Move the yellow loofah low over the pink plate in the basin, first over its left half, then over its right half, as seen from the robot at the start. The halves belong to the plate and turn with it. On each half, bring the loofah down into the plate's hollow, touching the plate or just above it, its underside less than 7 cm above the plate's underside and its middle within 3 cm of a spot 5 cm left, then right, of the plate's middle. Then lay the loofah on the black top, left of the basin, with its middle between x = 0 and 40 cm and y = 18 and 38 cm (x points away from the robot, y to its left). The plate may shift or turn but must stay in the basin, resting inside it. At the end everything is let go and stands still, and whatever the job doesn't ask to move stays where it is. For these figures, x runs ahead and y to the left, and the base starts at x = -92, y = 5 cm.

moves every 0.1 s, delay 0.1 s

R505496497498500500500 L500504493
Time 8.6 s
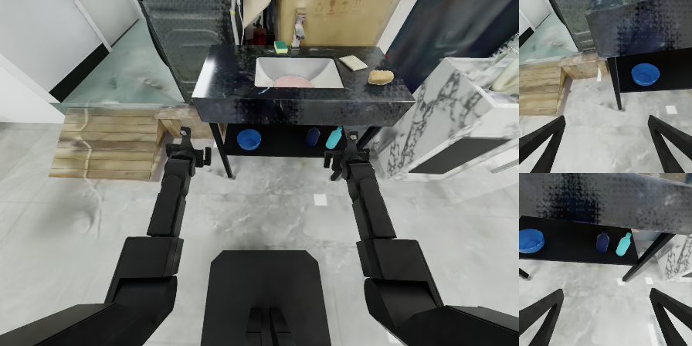C560 R579631349512553584599484496099e583607231 L436627350488551585598519503099e432607231

R511491493497500501500 L499507485
R521479489496499501500 L499516468
R533471484494499501500 L499523456
R542463478493499501500 L499528444
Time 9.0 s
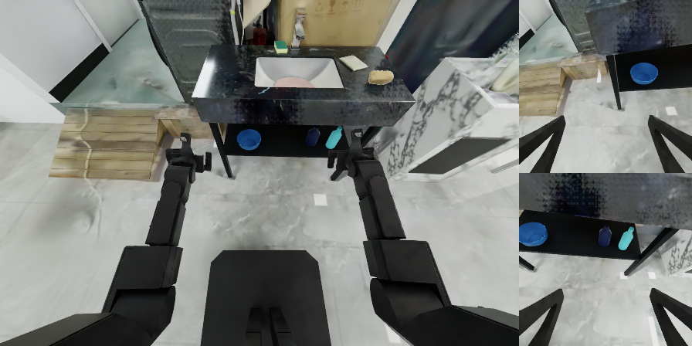C560 R582628346508560579599487500099e588605231 L437630343489549586598519502099e432607224

R545460474490499501500 L497528439
R547456474491498500500 L496528436
R547455475491498500500 L497529436
R547457474490499500500 L498528437
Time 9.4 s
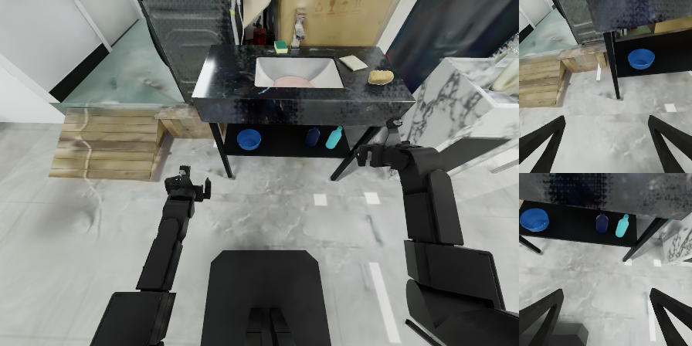C560 R598614337502574568599492506099e603599228 L438640320489549586598519501099e433605203

R545456476491498500500 L498529437
R544456477491498500500 L499529436
R546456478490499500500e552452492 L498530436
R540460482492499501500e551448492 L498529442497499500500
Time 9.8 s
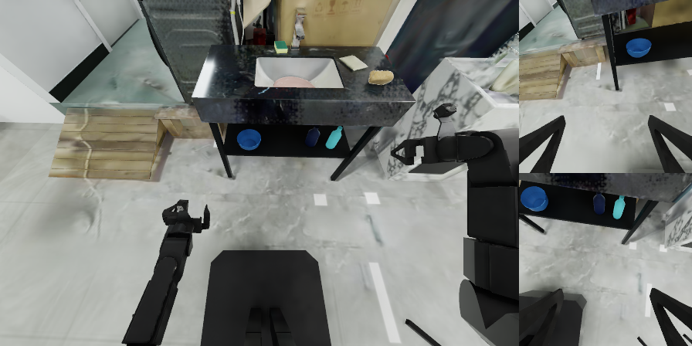C560 R615599326496584554599498512099e619587226 L438650296490548587598519501099e434599183

R540468481491498497500 L497529447496498500500
R525483483492499500500 L497524458497498500500
R522490486493501501500e523464489 L498520464497499500500
R515494490495500501500e523463488 L497515475497499500500
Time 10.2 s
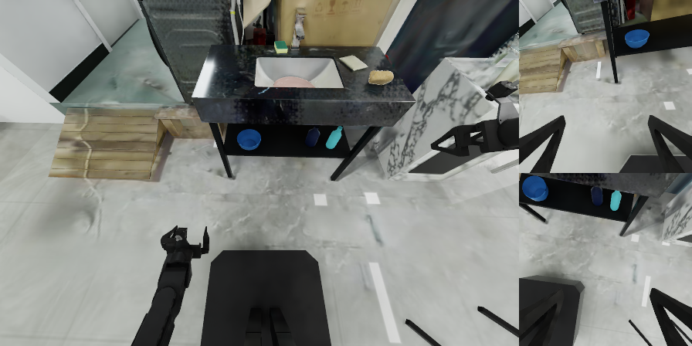C560 R626584321491588546599502516099e634570224 L438658278490548587598519501099e436593172

R515497490495500497500 L497512482497499500500
R503504495497501501500 L497507491
R501508496e503494496 L498506493
R501506497e503494496 L498505493
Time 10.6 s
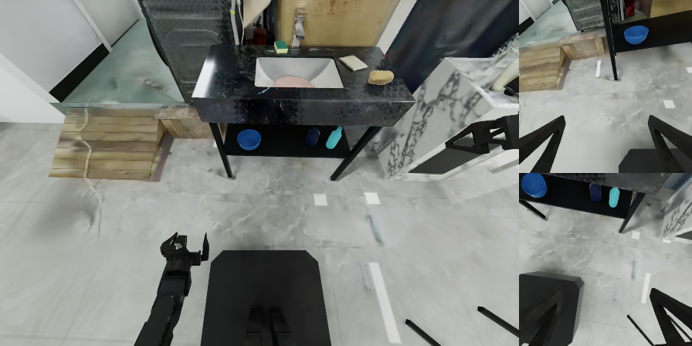C560 R630582319494590544599499515099e639562222 L438659275490549587598519501099e436592171

R502506495 L498505494
R502504497 L498505494
R502504497 L498505494
R501503497 L499504494
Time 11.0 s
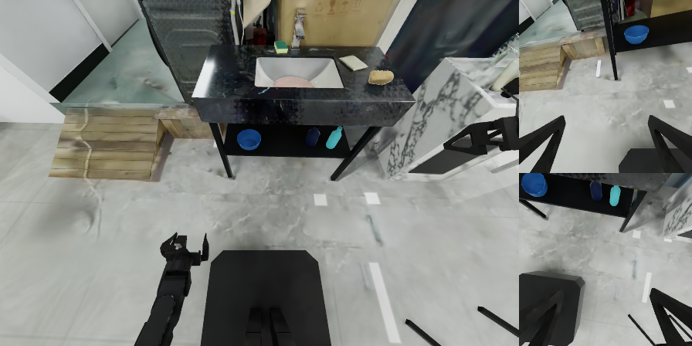C560 R630583319494590543599499515099e639561222 L438660275489549586598519502099e436592170

R501502498 L499503496
L499501499
hold
hold
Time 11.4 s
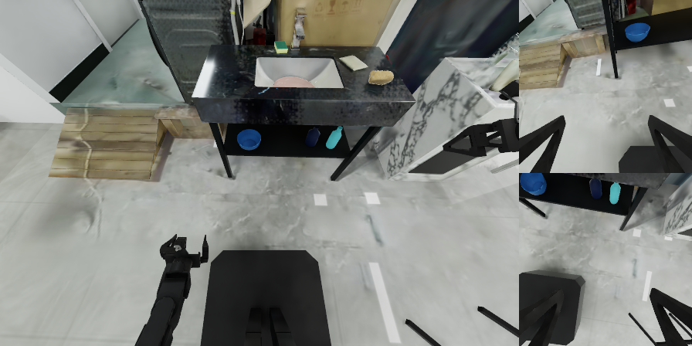C560 R630583318494591542599500515099e639561222 L438661274489550586598519502099e436591171

hold
B505500499
B510501499
B515502500
B518502500
B520503500
B520503500
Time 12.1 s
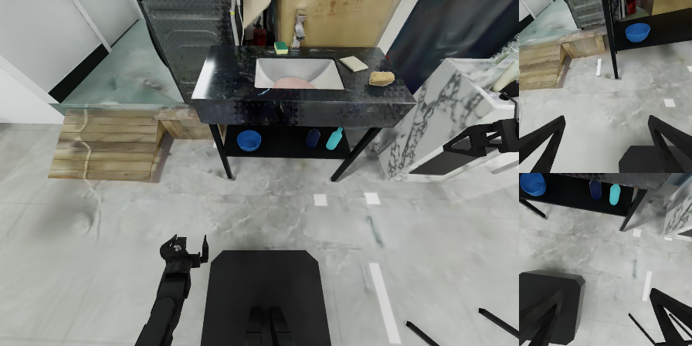C560 R630584318494591542599500515099e639561222 L438661274489550586598519502099e436591170

B520504500
B520504500
B520504500
B520504500
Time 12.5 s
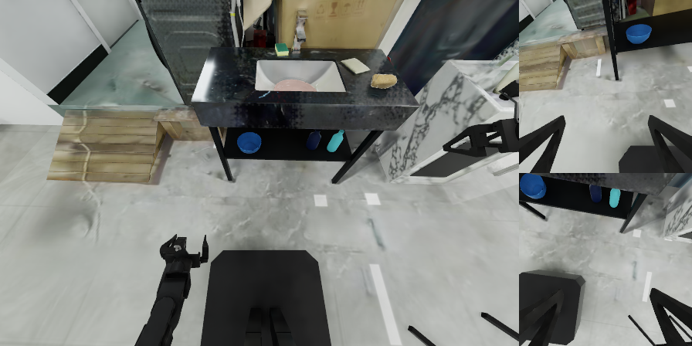C560 R630584318494591542599500515099e639561222 L438661274489550586598519502099e436591170

B520503500
B520503500
B520503500
B520503500
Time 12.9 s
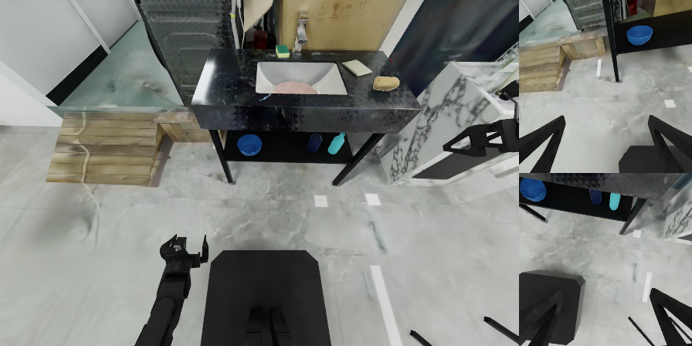C560 R630584318494591542599500515099e639561222 L438661274489550586598519502099e436591170

B520504500
B520504500
B520504500
B520504500
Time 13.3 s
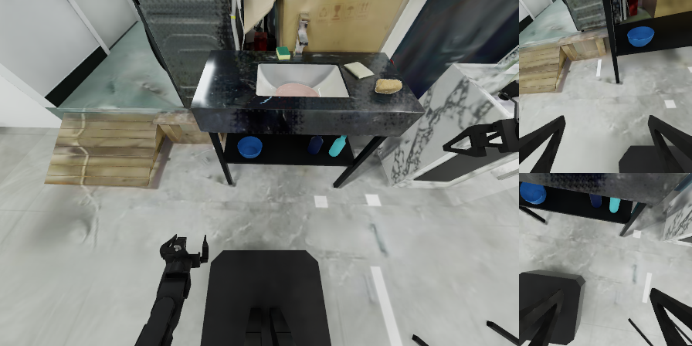C560 R630584318494591542599500515099e639561222 L438661274489550586598519502099e436591170

B520503500
B520503500
B520503500
B520504500
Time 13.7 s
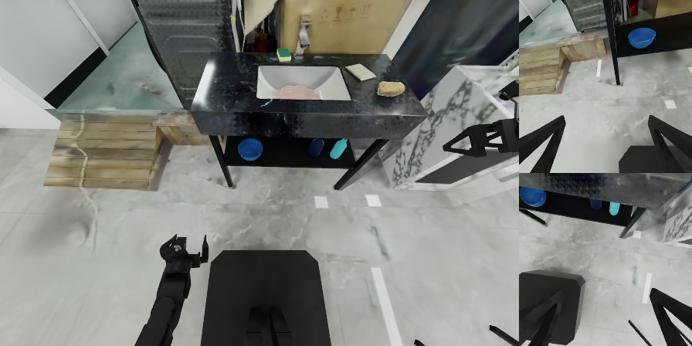C560 R630584318494591542599500515099e639561222 L438661274489550586598519502099e436591170

B520504500
B520504500
B520504500
B520503500
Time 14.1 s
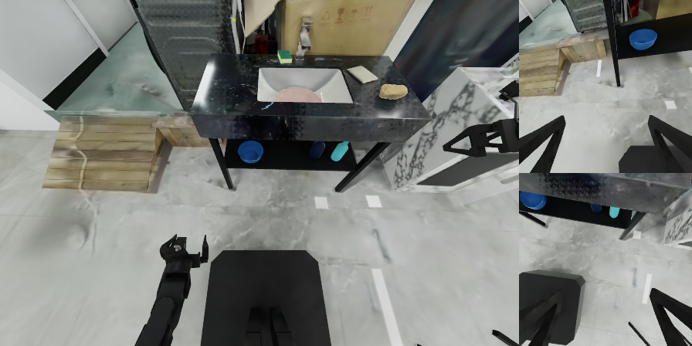C560 R630584318494591542599500515099e639561222 L438661274489550586598519502099e436591170

B520503500
B520503500
B520503500
B521504500
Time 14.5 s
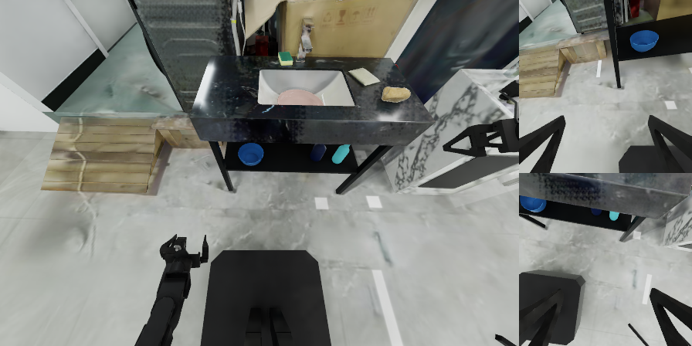C560 R630584318494591542599500515099e639561222 L438661274489550586598519502099e436591170

B521504500
B521504500
B520504500
B520503500
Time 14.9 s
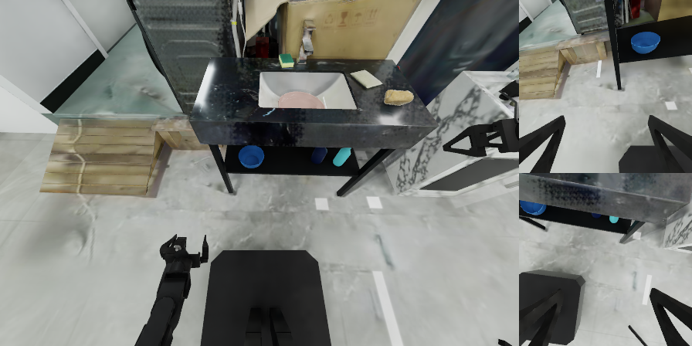C560 R630584318494591542599500515099e639561221 L438661274489550586598519502099e436591170

B520503500
B520503500
B520504500
B520504500
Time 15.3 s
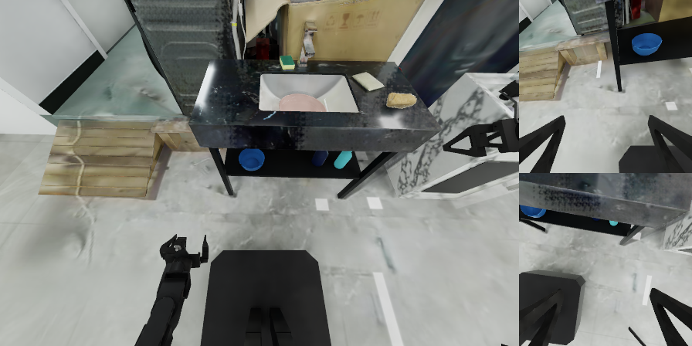C560 R630584318494591542599500515099e639561221 L438661274489550586598519502099e436591170

B520504500
B520504500
B520503500
B520503500
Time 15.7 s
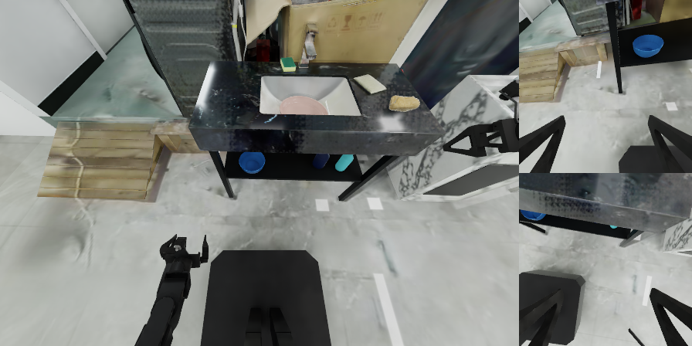C560 R630584318494591542599500515099e639561222 L438661274489550586598519502099e436591170

B520503500
B520503500
B520504500
B520504500
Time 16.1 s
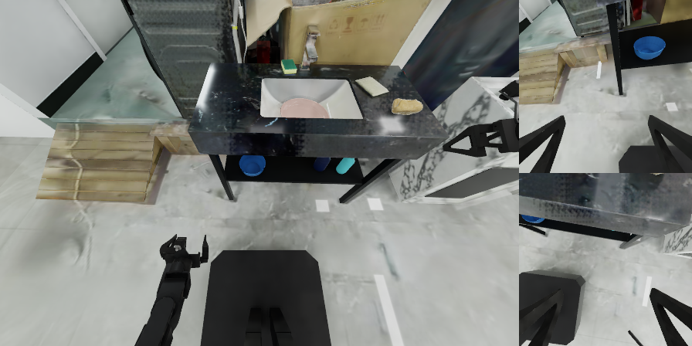C560 R630584318494591542599500515099e639561222 L438661274489550586598519502099e436591170

B520504500
B520504500
B520503500
B520503500
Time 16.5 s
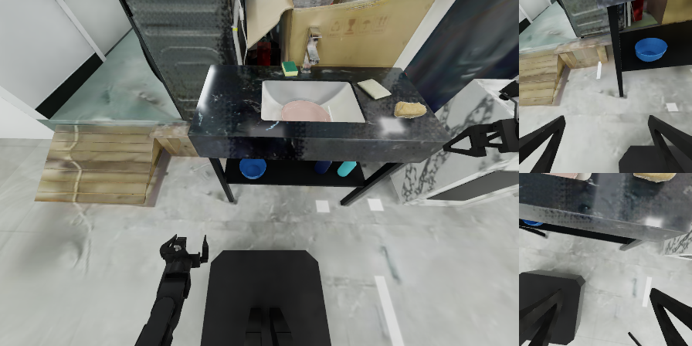C560 R630584318494591542599500515099e639561222 L438661274489550586598519502099e436591170

B520503500
B520503500
B520504500
B520504500
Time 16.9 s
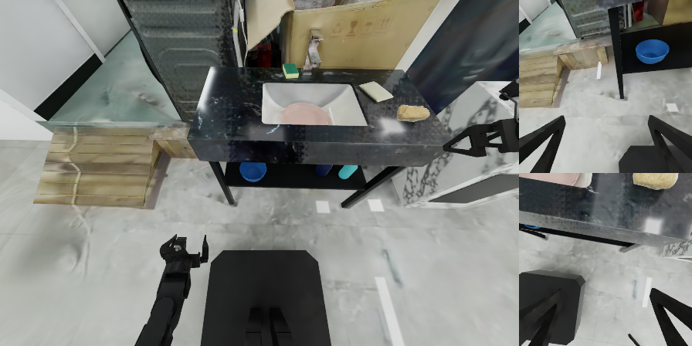C560 R630584318494591542599500515099e639561222 L438661274489550586598519502099e436591170

B520504500
B520504500
B520503500
B520503500
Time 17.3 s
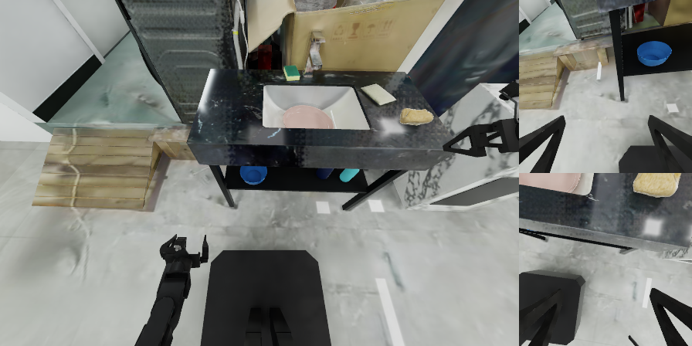C560 R630584318494591542599500515099e639561222 L438661274489550586598519502099e436591170

B520503500
B521504500
B521504500
B521504500
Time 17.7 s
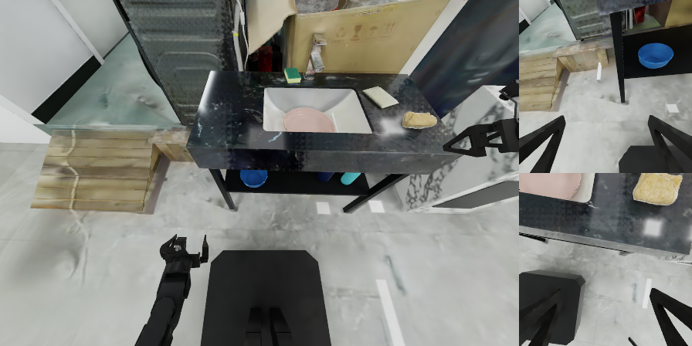C560 R630584318494591542599500515099e639561221 L438661274489550586598519502099e436591170

B520504500
B520503500
B520503500
B520503500
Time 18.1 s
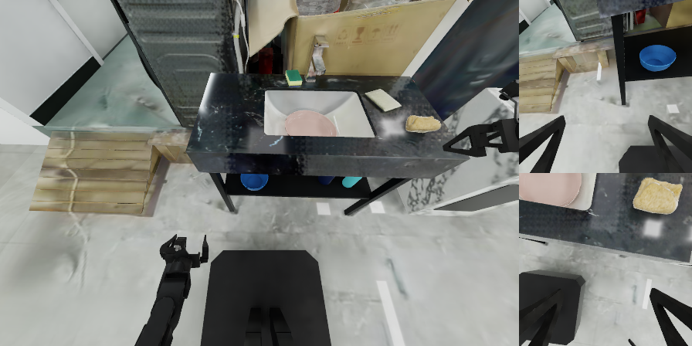C560 R630584318494591542599500515099e639561222 L438661274489550586598519502099e436591170

B520503500
B520504500
B520504500
B520504500
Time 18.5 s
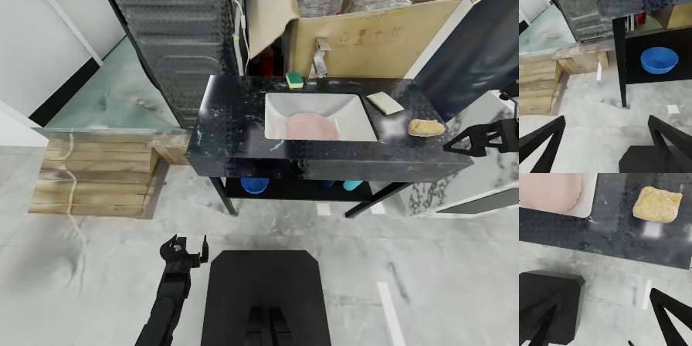C560 R630584318494591542599500515099e639561222 L438661274489550586598519502099e436591170

B520504500
B520503500
B520503500
B520503500
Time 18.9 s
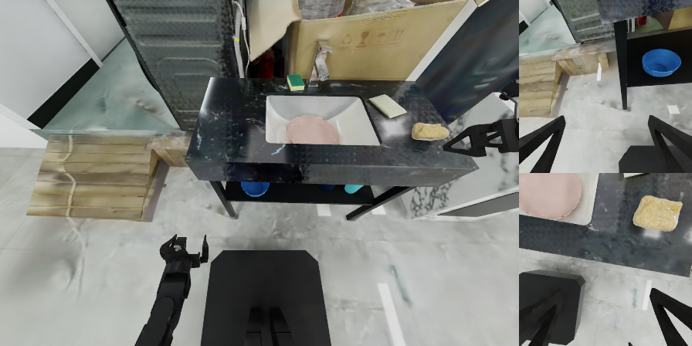C560 R630584318494591542599500515099e639561222 L438661274489550586598519502099e436591170

B520504500
B520504500
B520504500
B520504500
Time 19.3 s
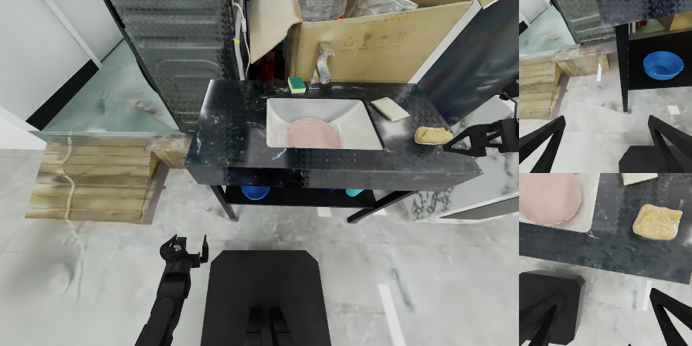C560 R630584318494591542599500515099e639561222 L438661274489550586598519502099e436591170

B520503500
B520503500
B520503500
B520503500
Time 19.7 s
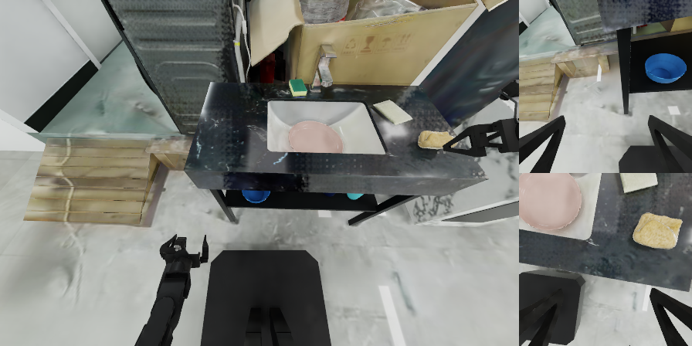C560 R630584318494591542599500515099e639561222 L438661274489550586598519502099e436591170

B520504500
B520504500
B520504500
B520504500
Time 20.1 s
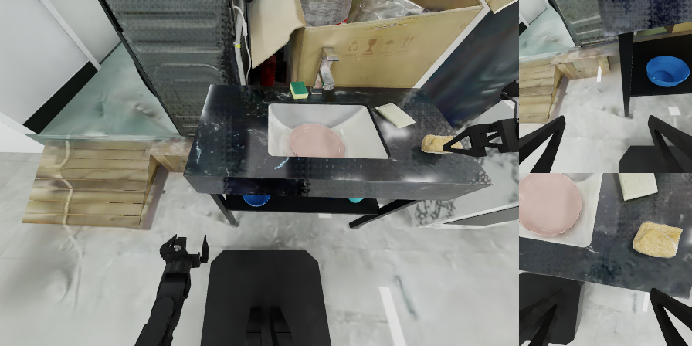C560 R630584318494591542599500515099e639561222 L438661274489550586598519502099e436591170

B521503500
B521503500
B521503500
B520504500
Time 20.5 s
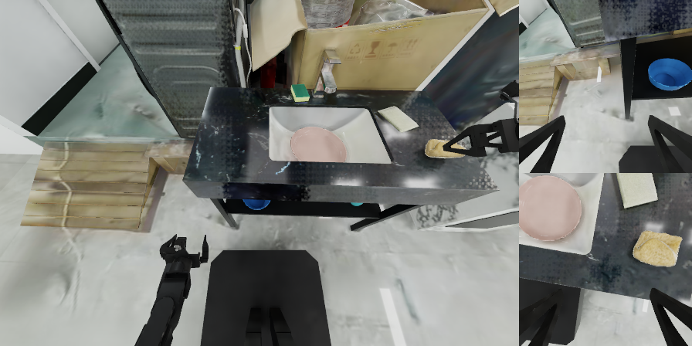C560 R630584318494591542599500515099e639561221 L438661274489550586598519502099e436591170

B520504500
B520504500
B520503500
B520503500
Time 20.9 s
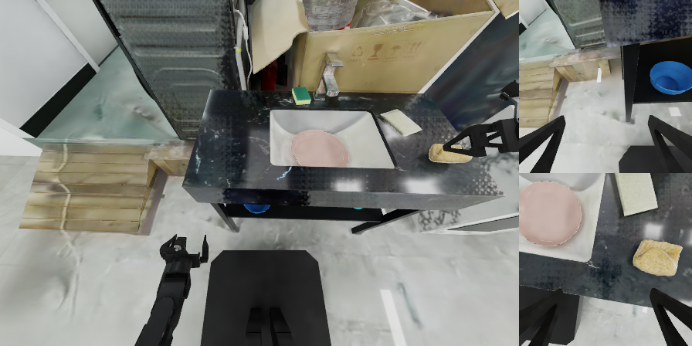C560 R630584318494591542599500515099e639561221 L438661274489550586598519502099e436591170

B515503500
B510502500
B506502500
hold
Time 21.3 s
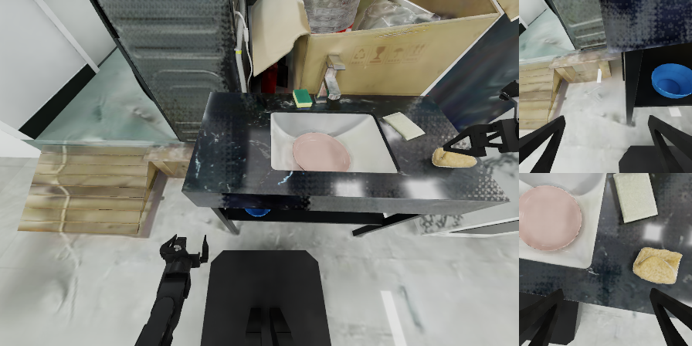C560 R630584318494591542599500515099e639561221 L438661274489550586598519502099e436591170

hold
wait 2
R502501501500497500500
R505502502499494499500
R513505503498491499500e515465501
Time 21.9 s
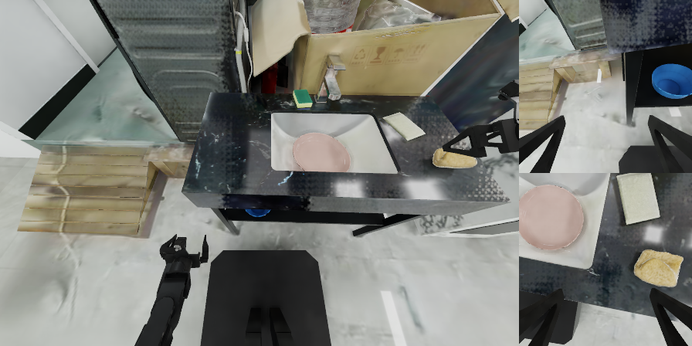C560 R630584318493591541598499520099e641557222 L438661274489550586598519502099e436591170

R517506505498487499500e519455504
R529511500494484494500
R528516503494482498500
R528514507496482499500e506476527
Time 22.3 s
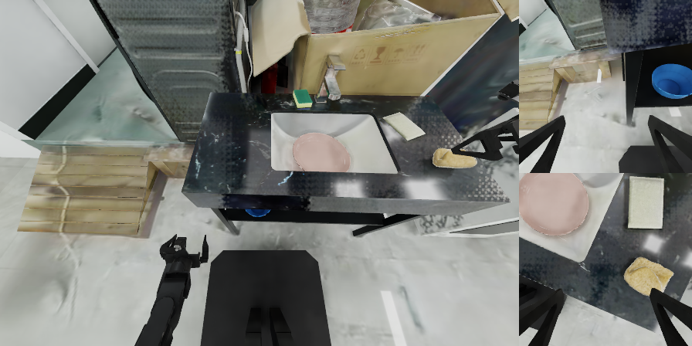C560 R635585320486592537590496544099e645545225 L438661274489550586598519502099e436591170

R533509509497482498500e504480531
R536508506495482496500
R532510510497483498500
R526516510496482500500
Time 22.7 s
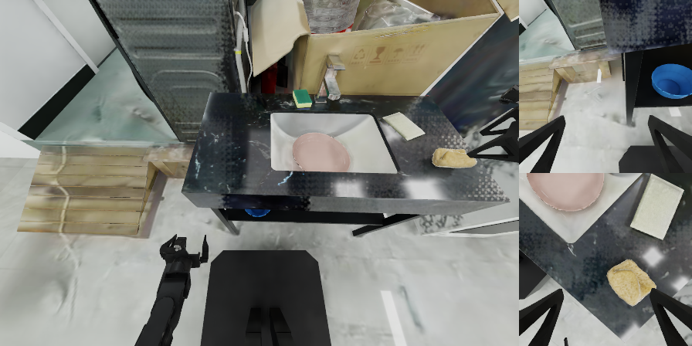C560 R646587322478594526565494576099e645538240 L438661274489550586598519502099e436591170

R526515510496483500500e494464552
R526512511496484500500e494436551
R532503499494479497500e488429553
R533498500495477496500e482443553
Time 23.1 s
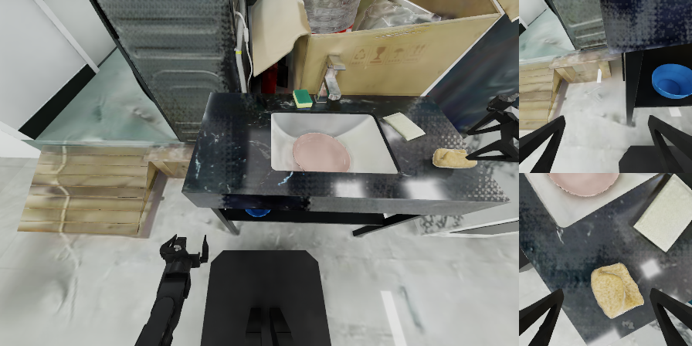C560 R651594327473594520549496587099e642531255 L438661274489550586598519502099e436591170

R534499496493475494500e477459553
R526497497493477495500e477474546
R519497499493483495500e480487536
R513501499496494496500
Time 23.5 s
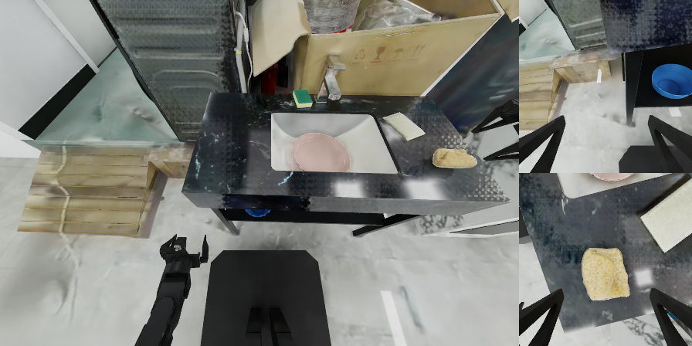C560 R660594328472596509524498597099e637518269 L438661274489550586598519502099e436591170

R507502500499498498500
R505501499
hold
hold
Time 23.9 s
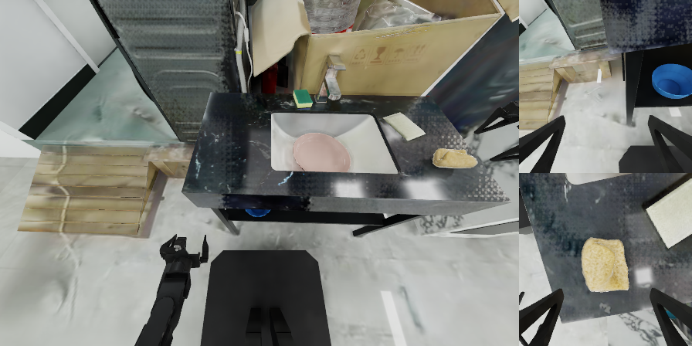C560 R663595327474596506520499598099e634518273 L438661274489550586598519502099e436591170

hold
hold
hold
hold
hold
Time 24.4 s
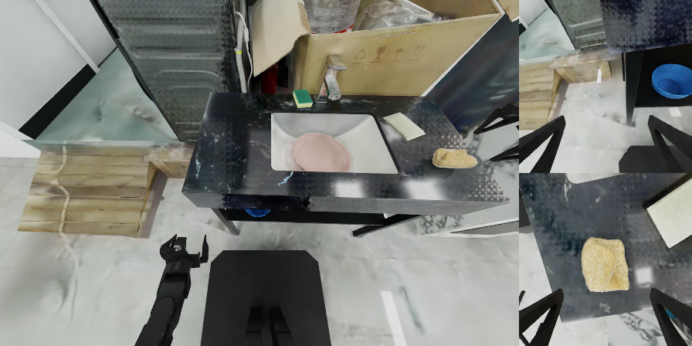C560 R663595327475597506520500598099e634518274 L438661274489550586598519502099e436591170

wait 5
R498509501
R496518501
R491531500
R488541498
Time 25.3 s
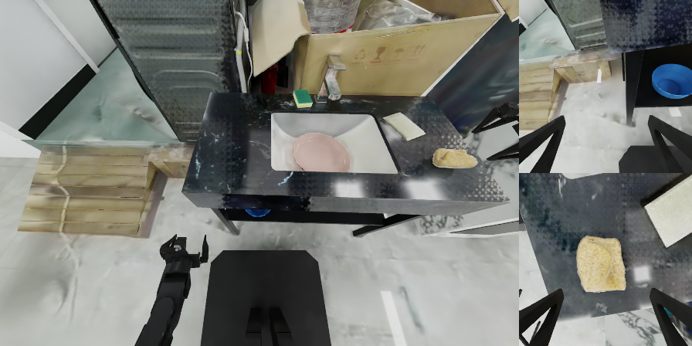C560 R662599329477597507519498598099e633520275 L438661274489550586598519502099e436591170

R488540497
R489537498
R492528497
R494522496
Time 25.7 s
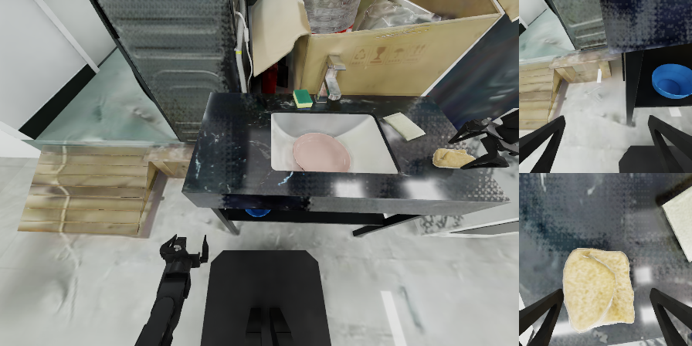C560 R659611329476597506519499598099e631526277 L438661274489550586598519502099e436591170

R497513496499500502495
R498509495499500502495
R500507495499501500492
R500507494499501500492
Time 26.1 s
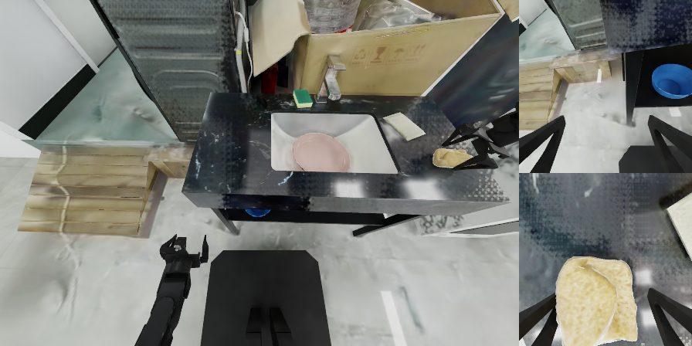C560 R658613330475597506519498598093e630529279 L438661274489550586598519502099e436591170

R499506494499500501492
R498506494499500502492
R500505495499500501492
R501503497499500500492
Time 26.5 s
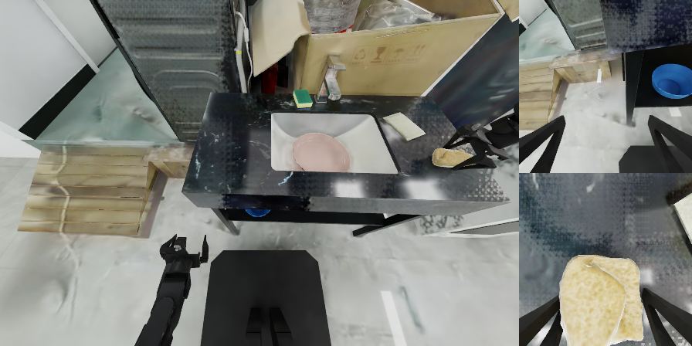C560 R658615329475597505519499598077e630529279 L438661274489550586598519502099e436591170

R500502499500500500492
R500501499500500500492
R500501499500500500492
R501500499500501500492
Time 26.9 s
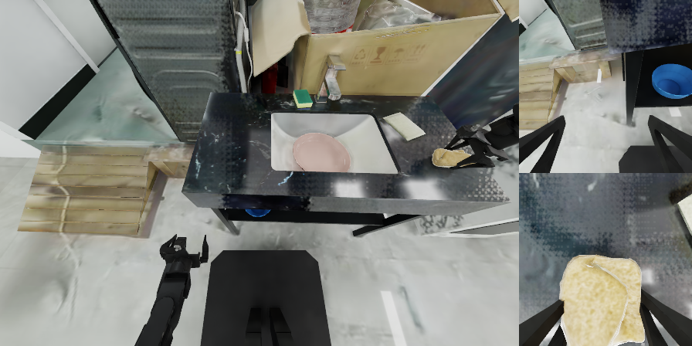C560 R658615329475597505519499598068e630530279 L438661274489550586598519502099e436591170

R501500499500501500492
R500500500500500500495
R500500500500500500495
R501500500500500500506
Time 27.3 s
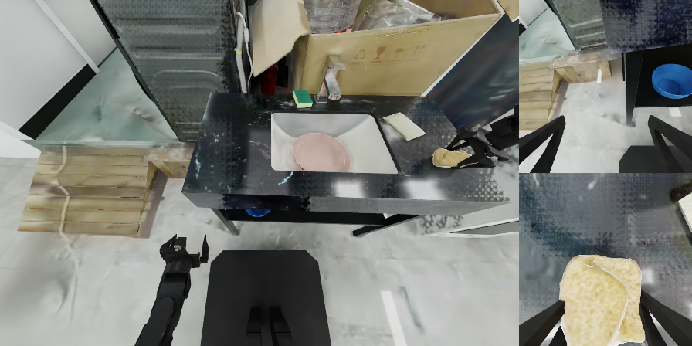C560 R658615329475597505519500598067e630529278 L438661274489550586598519502099e436591170

hold
hold
hold
R498492501
R497484501
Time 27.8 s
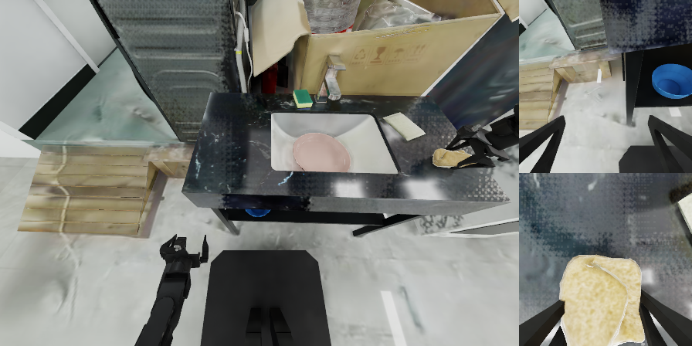C560 R658615328475597505519500598067e630529278 L438661274489550586598519502099e436591170

R495467503
R491453509503499501500
R479450514505500502500
R470455515504502501500
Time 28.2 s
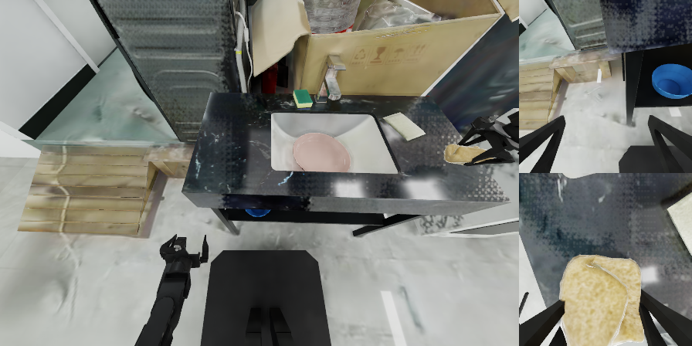C560 R657604326476597503523503597067e635524272 L438661274489550586598519502099e436591170

R458467518505509503500
R453475522507517504500
R445490517506522506500
R448495509502528503500e513499470
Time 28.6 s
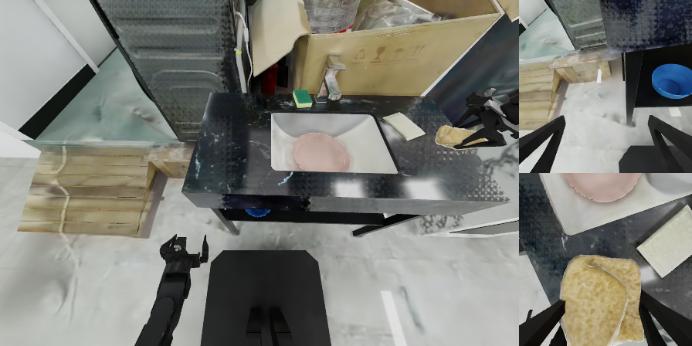C560 R641594334474596514536497593067e640524263 L438661274489550586598519502099e436591170

R440496504499532503500e512495470
R427506496494528504500e508500478
R419513495496518504500
R418507503501514505500
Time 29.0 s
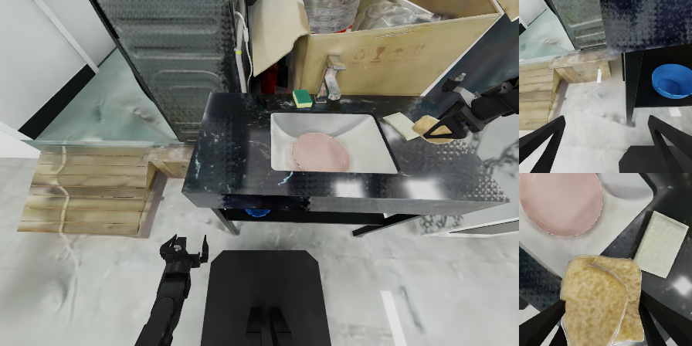C560 R624593340482594528575495566067e643525255 L438661274489550586598519502099e436591170

R426503507503515504500
R425503509503516505500
R423504507503516505500
R424504507503516505500
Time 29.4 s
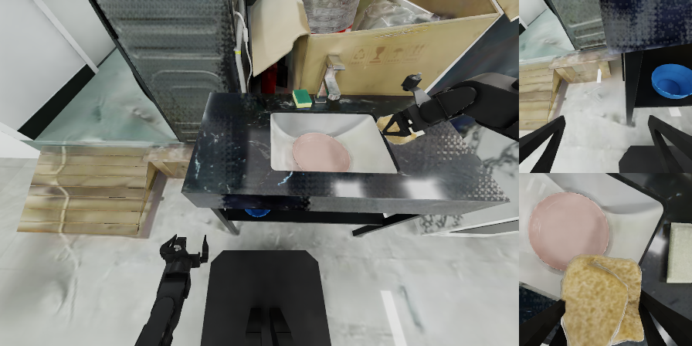C560 R600595344490593536593496536067e640531260 L438661274489550586598519502099e436591170

R422506505502506504500e474536535
R424507507501497502500e470535536
R433508506501497503500
R443507506501497502500
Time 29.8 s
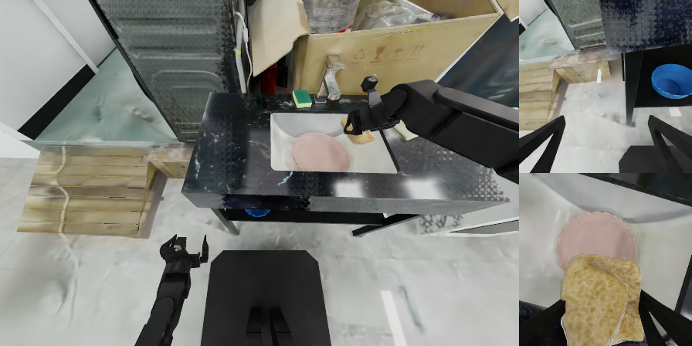C560 R573598346491592539597499525066e631543273 L438661274489550586598519502099e436591170

R454508502
R462506503
R475502504
R483500504
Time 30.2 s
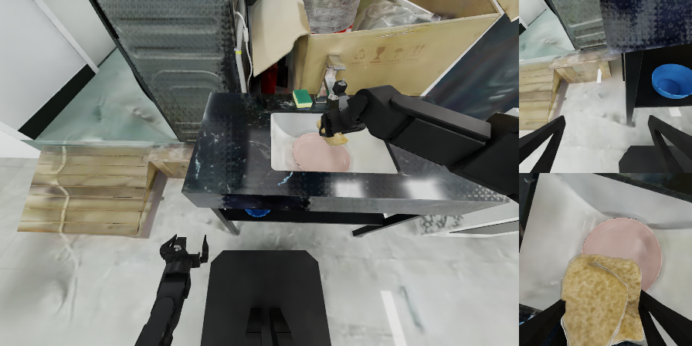C560 R556602346489592538596501527066e622549282 L438661274489550586598519502099e436591170

R492498504
R495497504
R498496504
R498496504
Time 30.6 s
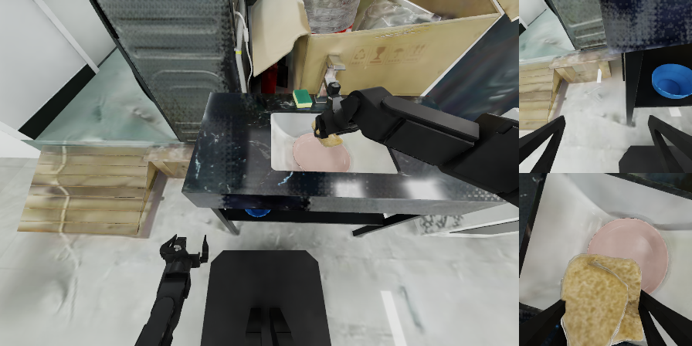C560 R554602346488592538596501528066e620550283 L438661274489550586598519502099e436591170

R498496504
R498496504
R498496504
R498496504
R499498502
hold
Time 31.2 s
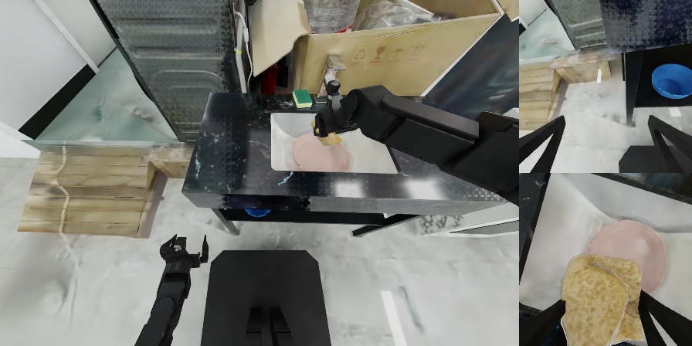C560 R553601347488592539596501528066e619550284 L438661274489550586598519502099e436591170

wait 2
R500508503
R500517505
R501534508
R502549508
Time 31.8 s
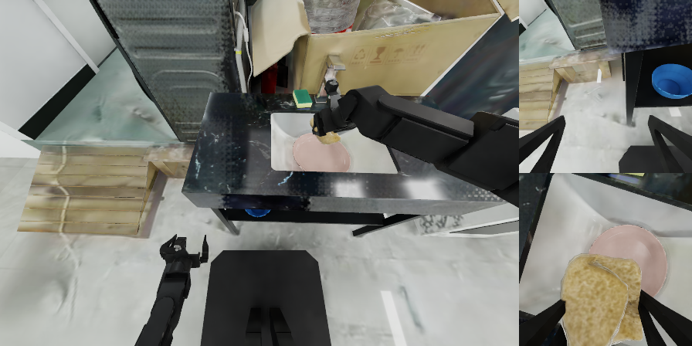C560 R552603350488590541596500529066e618551285 L438661274489550586598519502099e436591170

R504565506496502499500
R505569507496502498500
R506563507496503498500
R506555507497503499500e481527498
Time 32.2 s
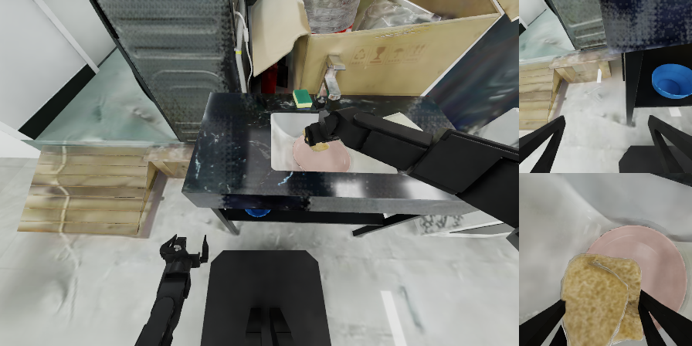C560 R551623356487590541596500529066e611559286 L438661274489550586598519502099e436591170

R507547505497502499500e484524497
R507543503496503500500
R507532503498503500500
R506525500498502500500
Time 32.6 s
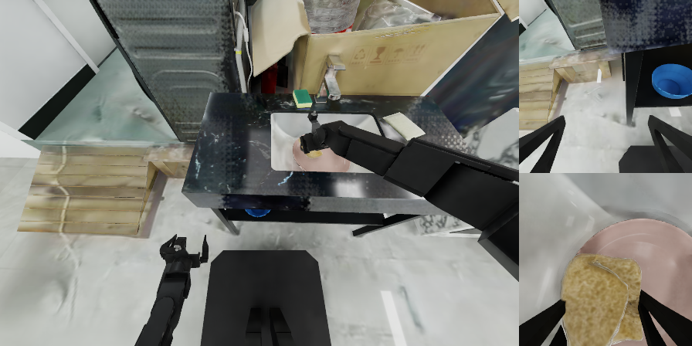C560 R551638360488591541596499529066e605566287 L438661274489550586598519502099e436591170

R509521495
R513517495
R519514493498502500500
R523512493
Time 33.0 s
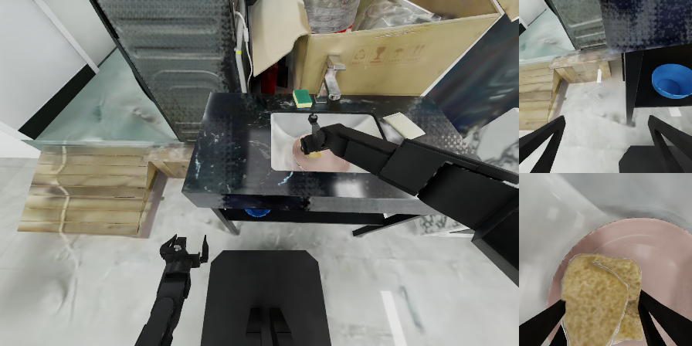C560 R553642362488591541596499530066e603567287 L438661274489550586598519502099e436591170

R533511493498502500500
R540512493498503500500
R542512493497503500500
R540512492497503500500
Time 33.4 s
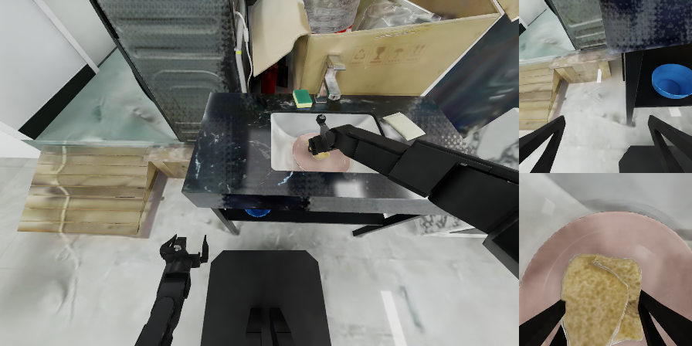C560 R563643362488590541595499530066e607565285 L438661274489550586598519502099e436591170

R539511493498503500500
R538510493498503500500
R532510492498503500500e510503488
R524509493498503501500e508504489
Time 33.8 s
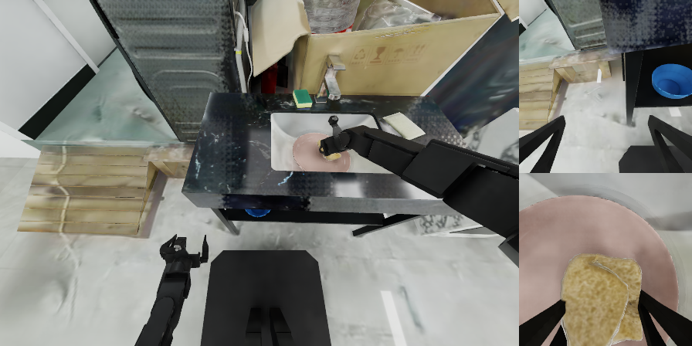C560 R576644362488591541596499529066e612563282 L438661274489550586598519502099e436591170

R513509493
R509508492
R507507492
R506507492
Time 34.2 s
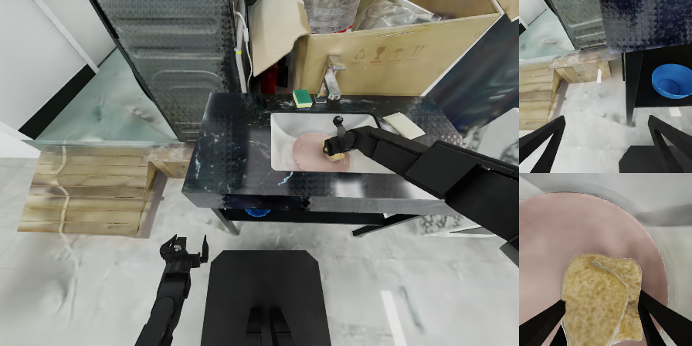C560 R578644363488591540596500528066e613564281 L438661274489550586598519502099e436591170

R506507492
R506507492
R504505494
R502502498
hold
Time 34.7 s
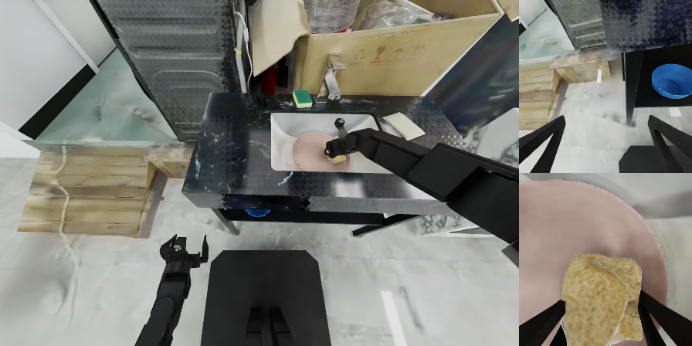C560 R579646361489591539596500527066e614564280 L438661274489550586598519502099e436591170

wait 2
R497494497
R495486495
R490471491
R483461489500498501500
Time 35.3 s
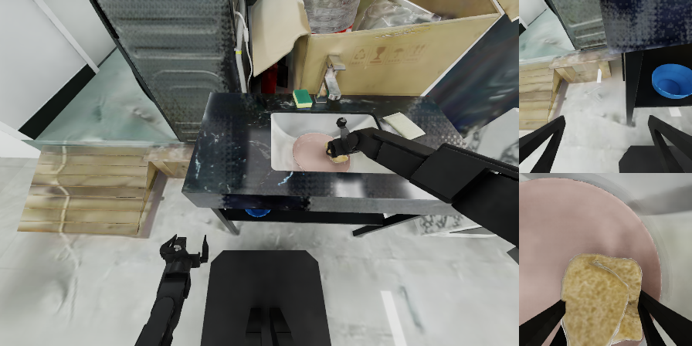C560 R581642359492592538597498525065e617562278 L438661274489550586598519502099e436591170

R476449485500497501500
R473441485501497502500
R467433487503496503500
R467430491503497502500e509487498
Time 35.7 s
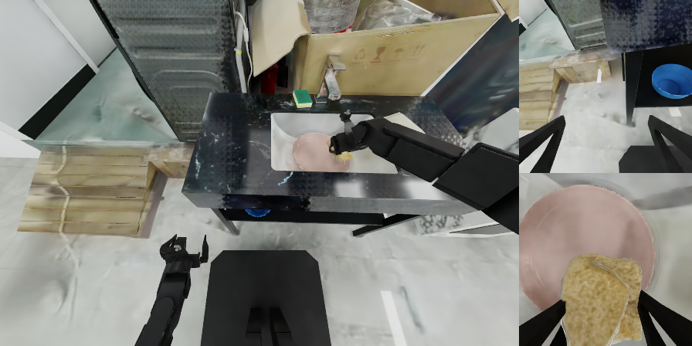C560 R576627350493594534597498524065e622558275 L438661274489550586598519502099e436591170

R457434492503496502500e499493507
R451441493504496502500
R439451497504492501500
R431460499503489501500
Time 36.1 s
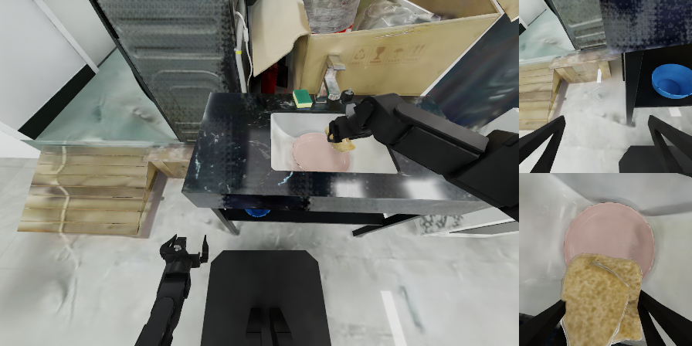C560 R561603345492594534597499525065e620555279 L438661274489550586598519502099e436591170

R427476500501489501500
R429484503501490500500
R430490505500491500500e454490541
R432493508501492500500e452486540
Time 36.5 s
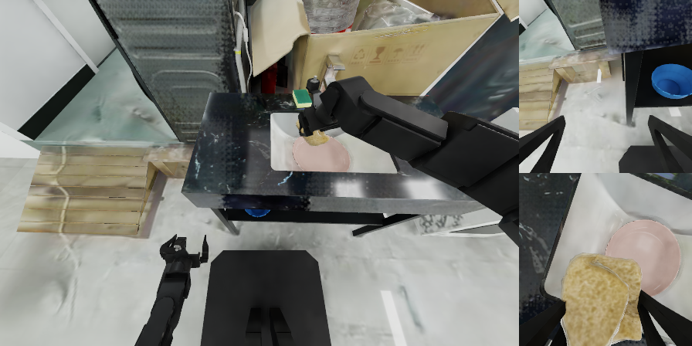C560 R536598344487594531593500536065e608555290 L438661274489550586598519502099e436591170

R437495510500493498500
R437497508500493498500
R435497508500493499500
R437496509500494499500
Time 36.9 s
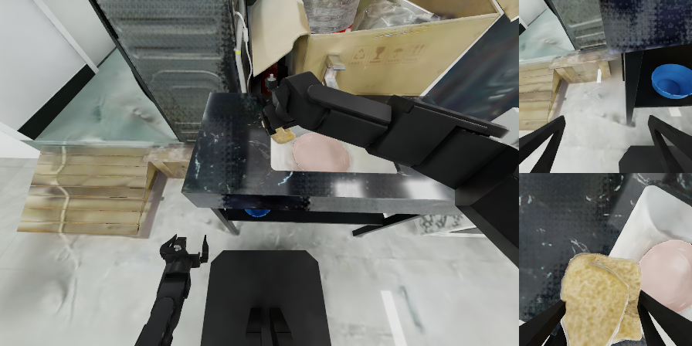C560 R510597344484595529589501546065e588553303 L438661274489550586598519502099e436591170

R441499510500494498500e445481522
R445501510500493498500e447479518
R460507511501496497500
R469514509
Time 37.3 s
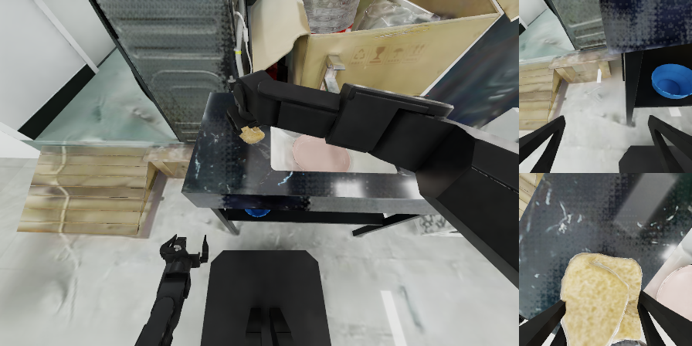C560 R487599346482595526584501555065e568550309 L438661274489550586598519502099e436591170

R482525505
R490533501
R497534498
R498528498
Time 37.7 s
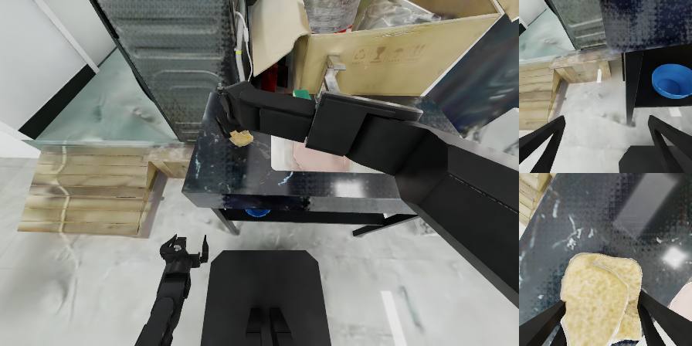C560 R480607348482595526584500554065e559553308 L438661274489550586598519502099e436591170

R497518500
R497515499
R498510499
R498505498
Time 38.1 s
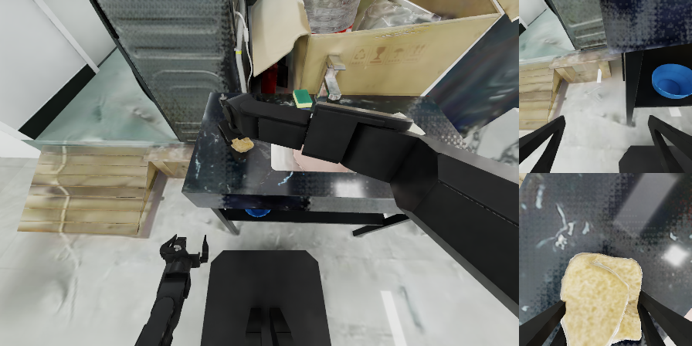C560 R480614348483595526584501554065e558556307 L438661274489550586598519502099e436591170

R497502499
R496501498
R497501499500499499506
R496501498
R497501499
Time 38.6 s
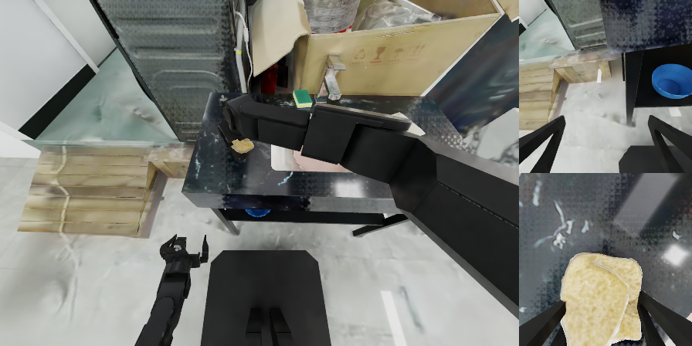C560 R480615348483595526584500554065e557557307 L438661274489550586598519502099e436591170

hold
hold
hold
hold
R500499501501500500536
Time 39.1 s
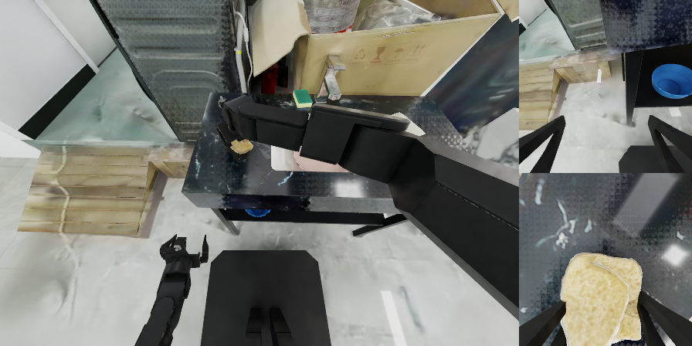C560 R479615347483595525584500554065e557557307 L438661274489550586598519502099e436591170

R500499501501500500536
R500499501500500500523
R500499501500500500505
hold
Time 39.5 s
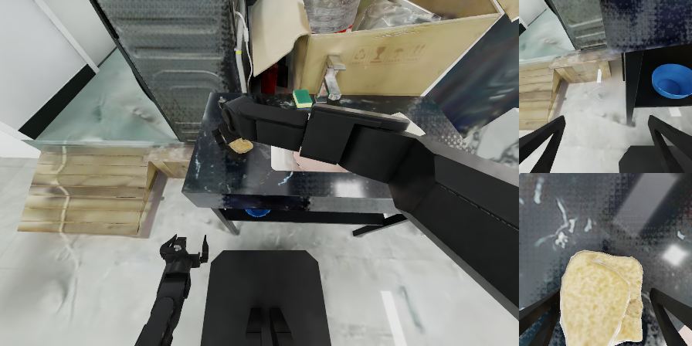C560 R479615347484595525584500555099e557557307 L438661274489550586598519502099e436591170

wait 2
R501492499
R503484496
R505469494
R507456492502498501500
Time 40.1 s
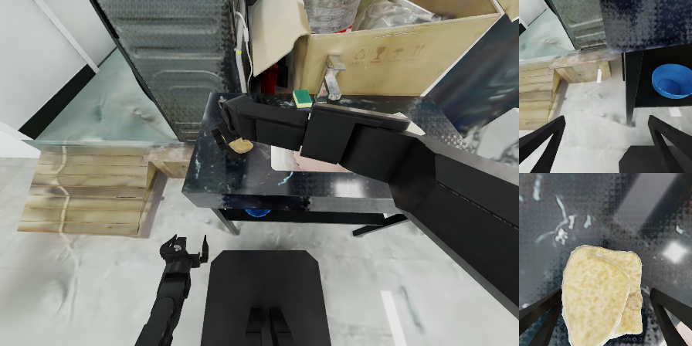C560 R480613345485596524585500553099e558555307 L438661274489550586598519502099e436591170

R511453487503498501500
R512455479503499502500
R510465475502497502500
R509472477502496501500e516472507
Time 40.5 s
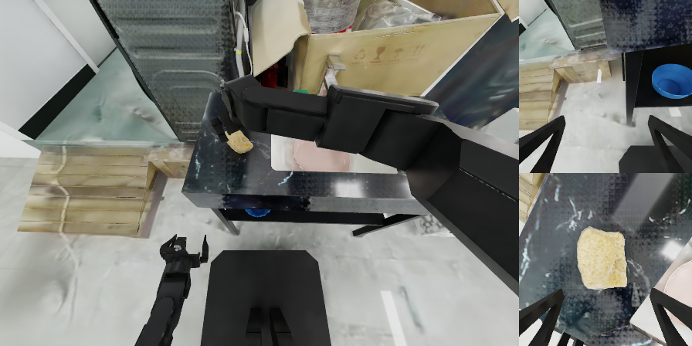C560 R485596338485596525585500553099e564547310 L438661274489550586598519502099e436591170

R508481484e511471507
R508485490502497499500
R505494494
R504499497
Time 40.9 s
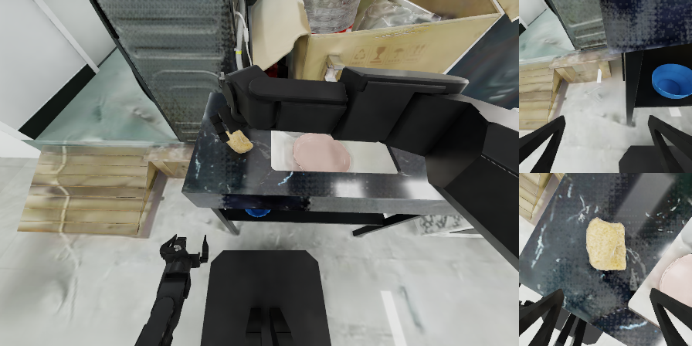C560 R486590334484595527584499554099e567541312 L438661274489550586598519502099e436591170

R504500499
R504499499
R503499499
R503499499
R503499499
hold
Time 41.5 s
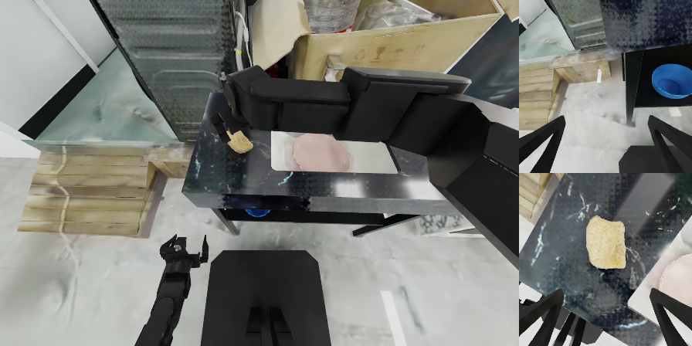C560 R487590334484595527584499554099e568541312 L438661274489550586598519502099e436591170

hold
hold
hold
hold
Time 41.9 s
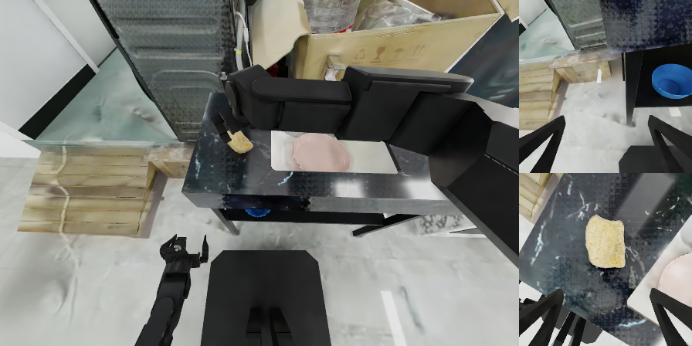C560 R487590334484595526584499554099e568541312 L438661274489550586598519502099e436591170

hold
hold
hold
hold
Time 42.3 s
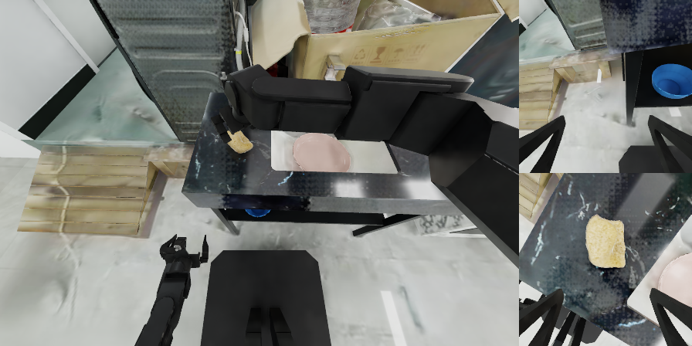C560 R487590334484595526584499555099e568541312 L438661274489550586598519502099e436591170

hold
hold
hold
hold
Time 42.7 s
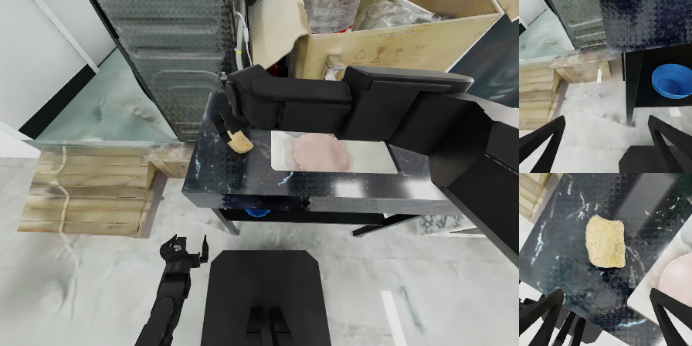C560 R487590334484595526584499555099e568541312 L438661274489550586598519502099e436591170

hold
hold
hold
hold
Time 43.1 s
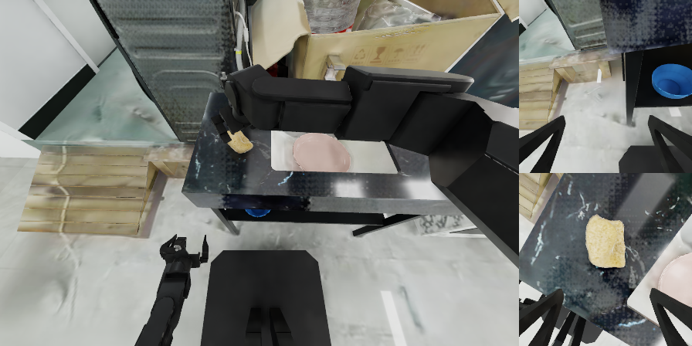C560 R487590334484595526584499555099e568541312 L438661274489550586598519502099e436591170

done
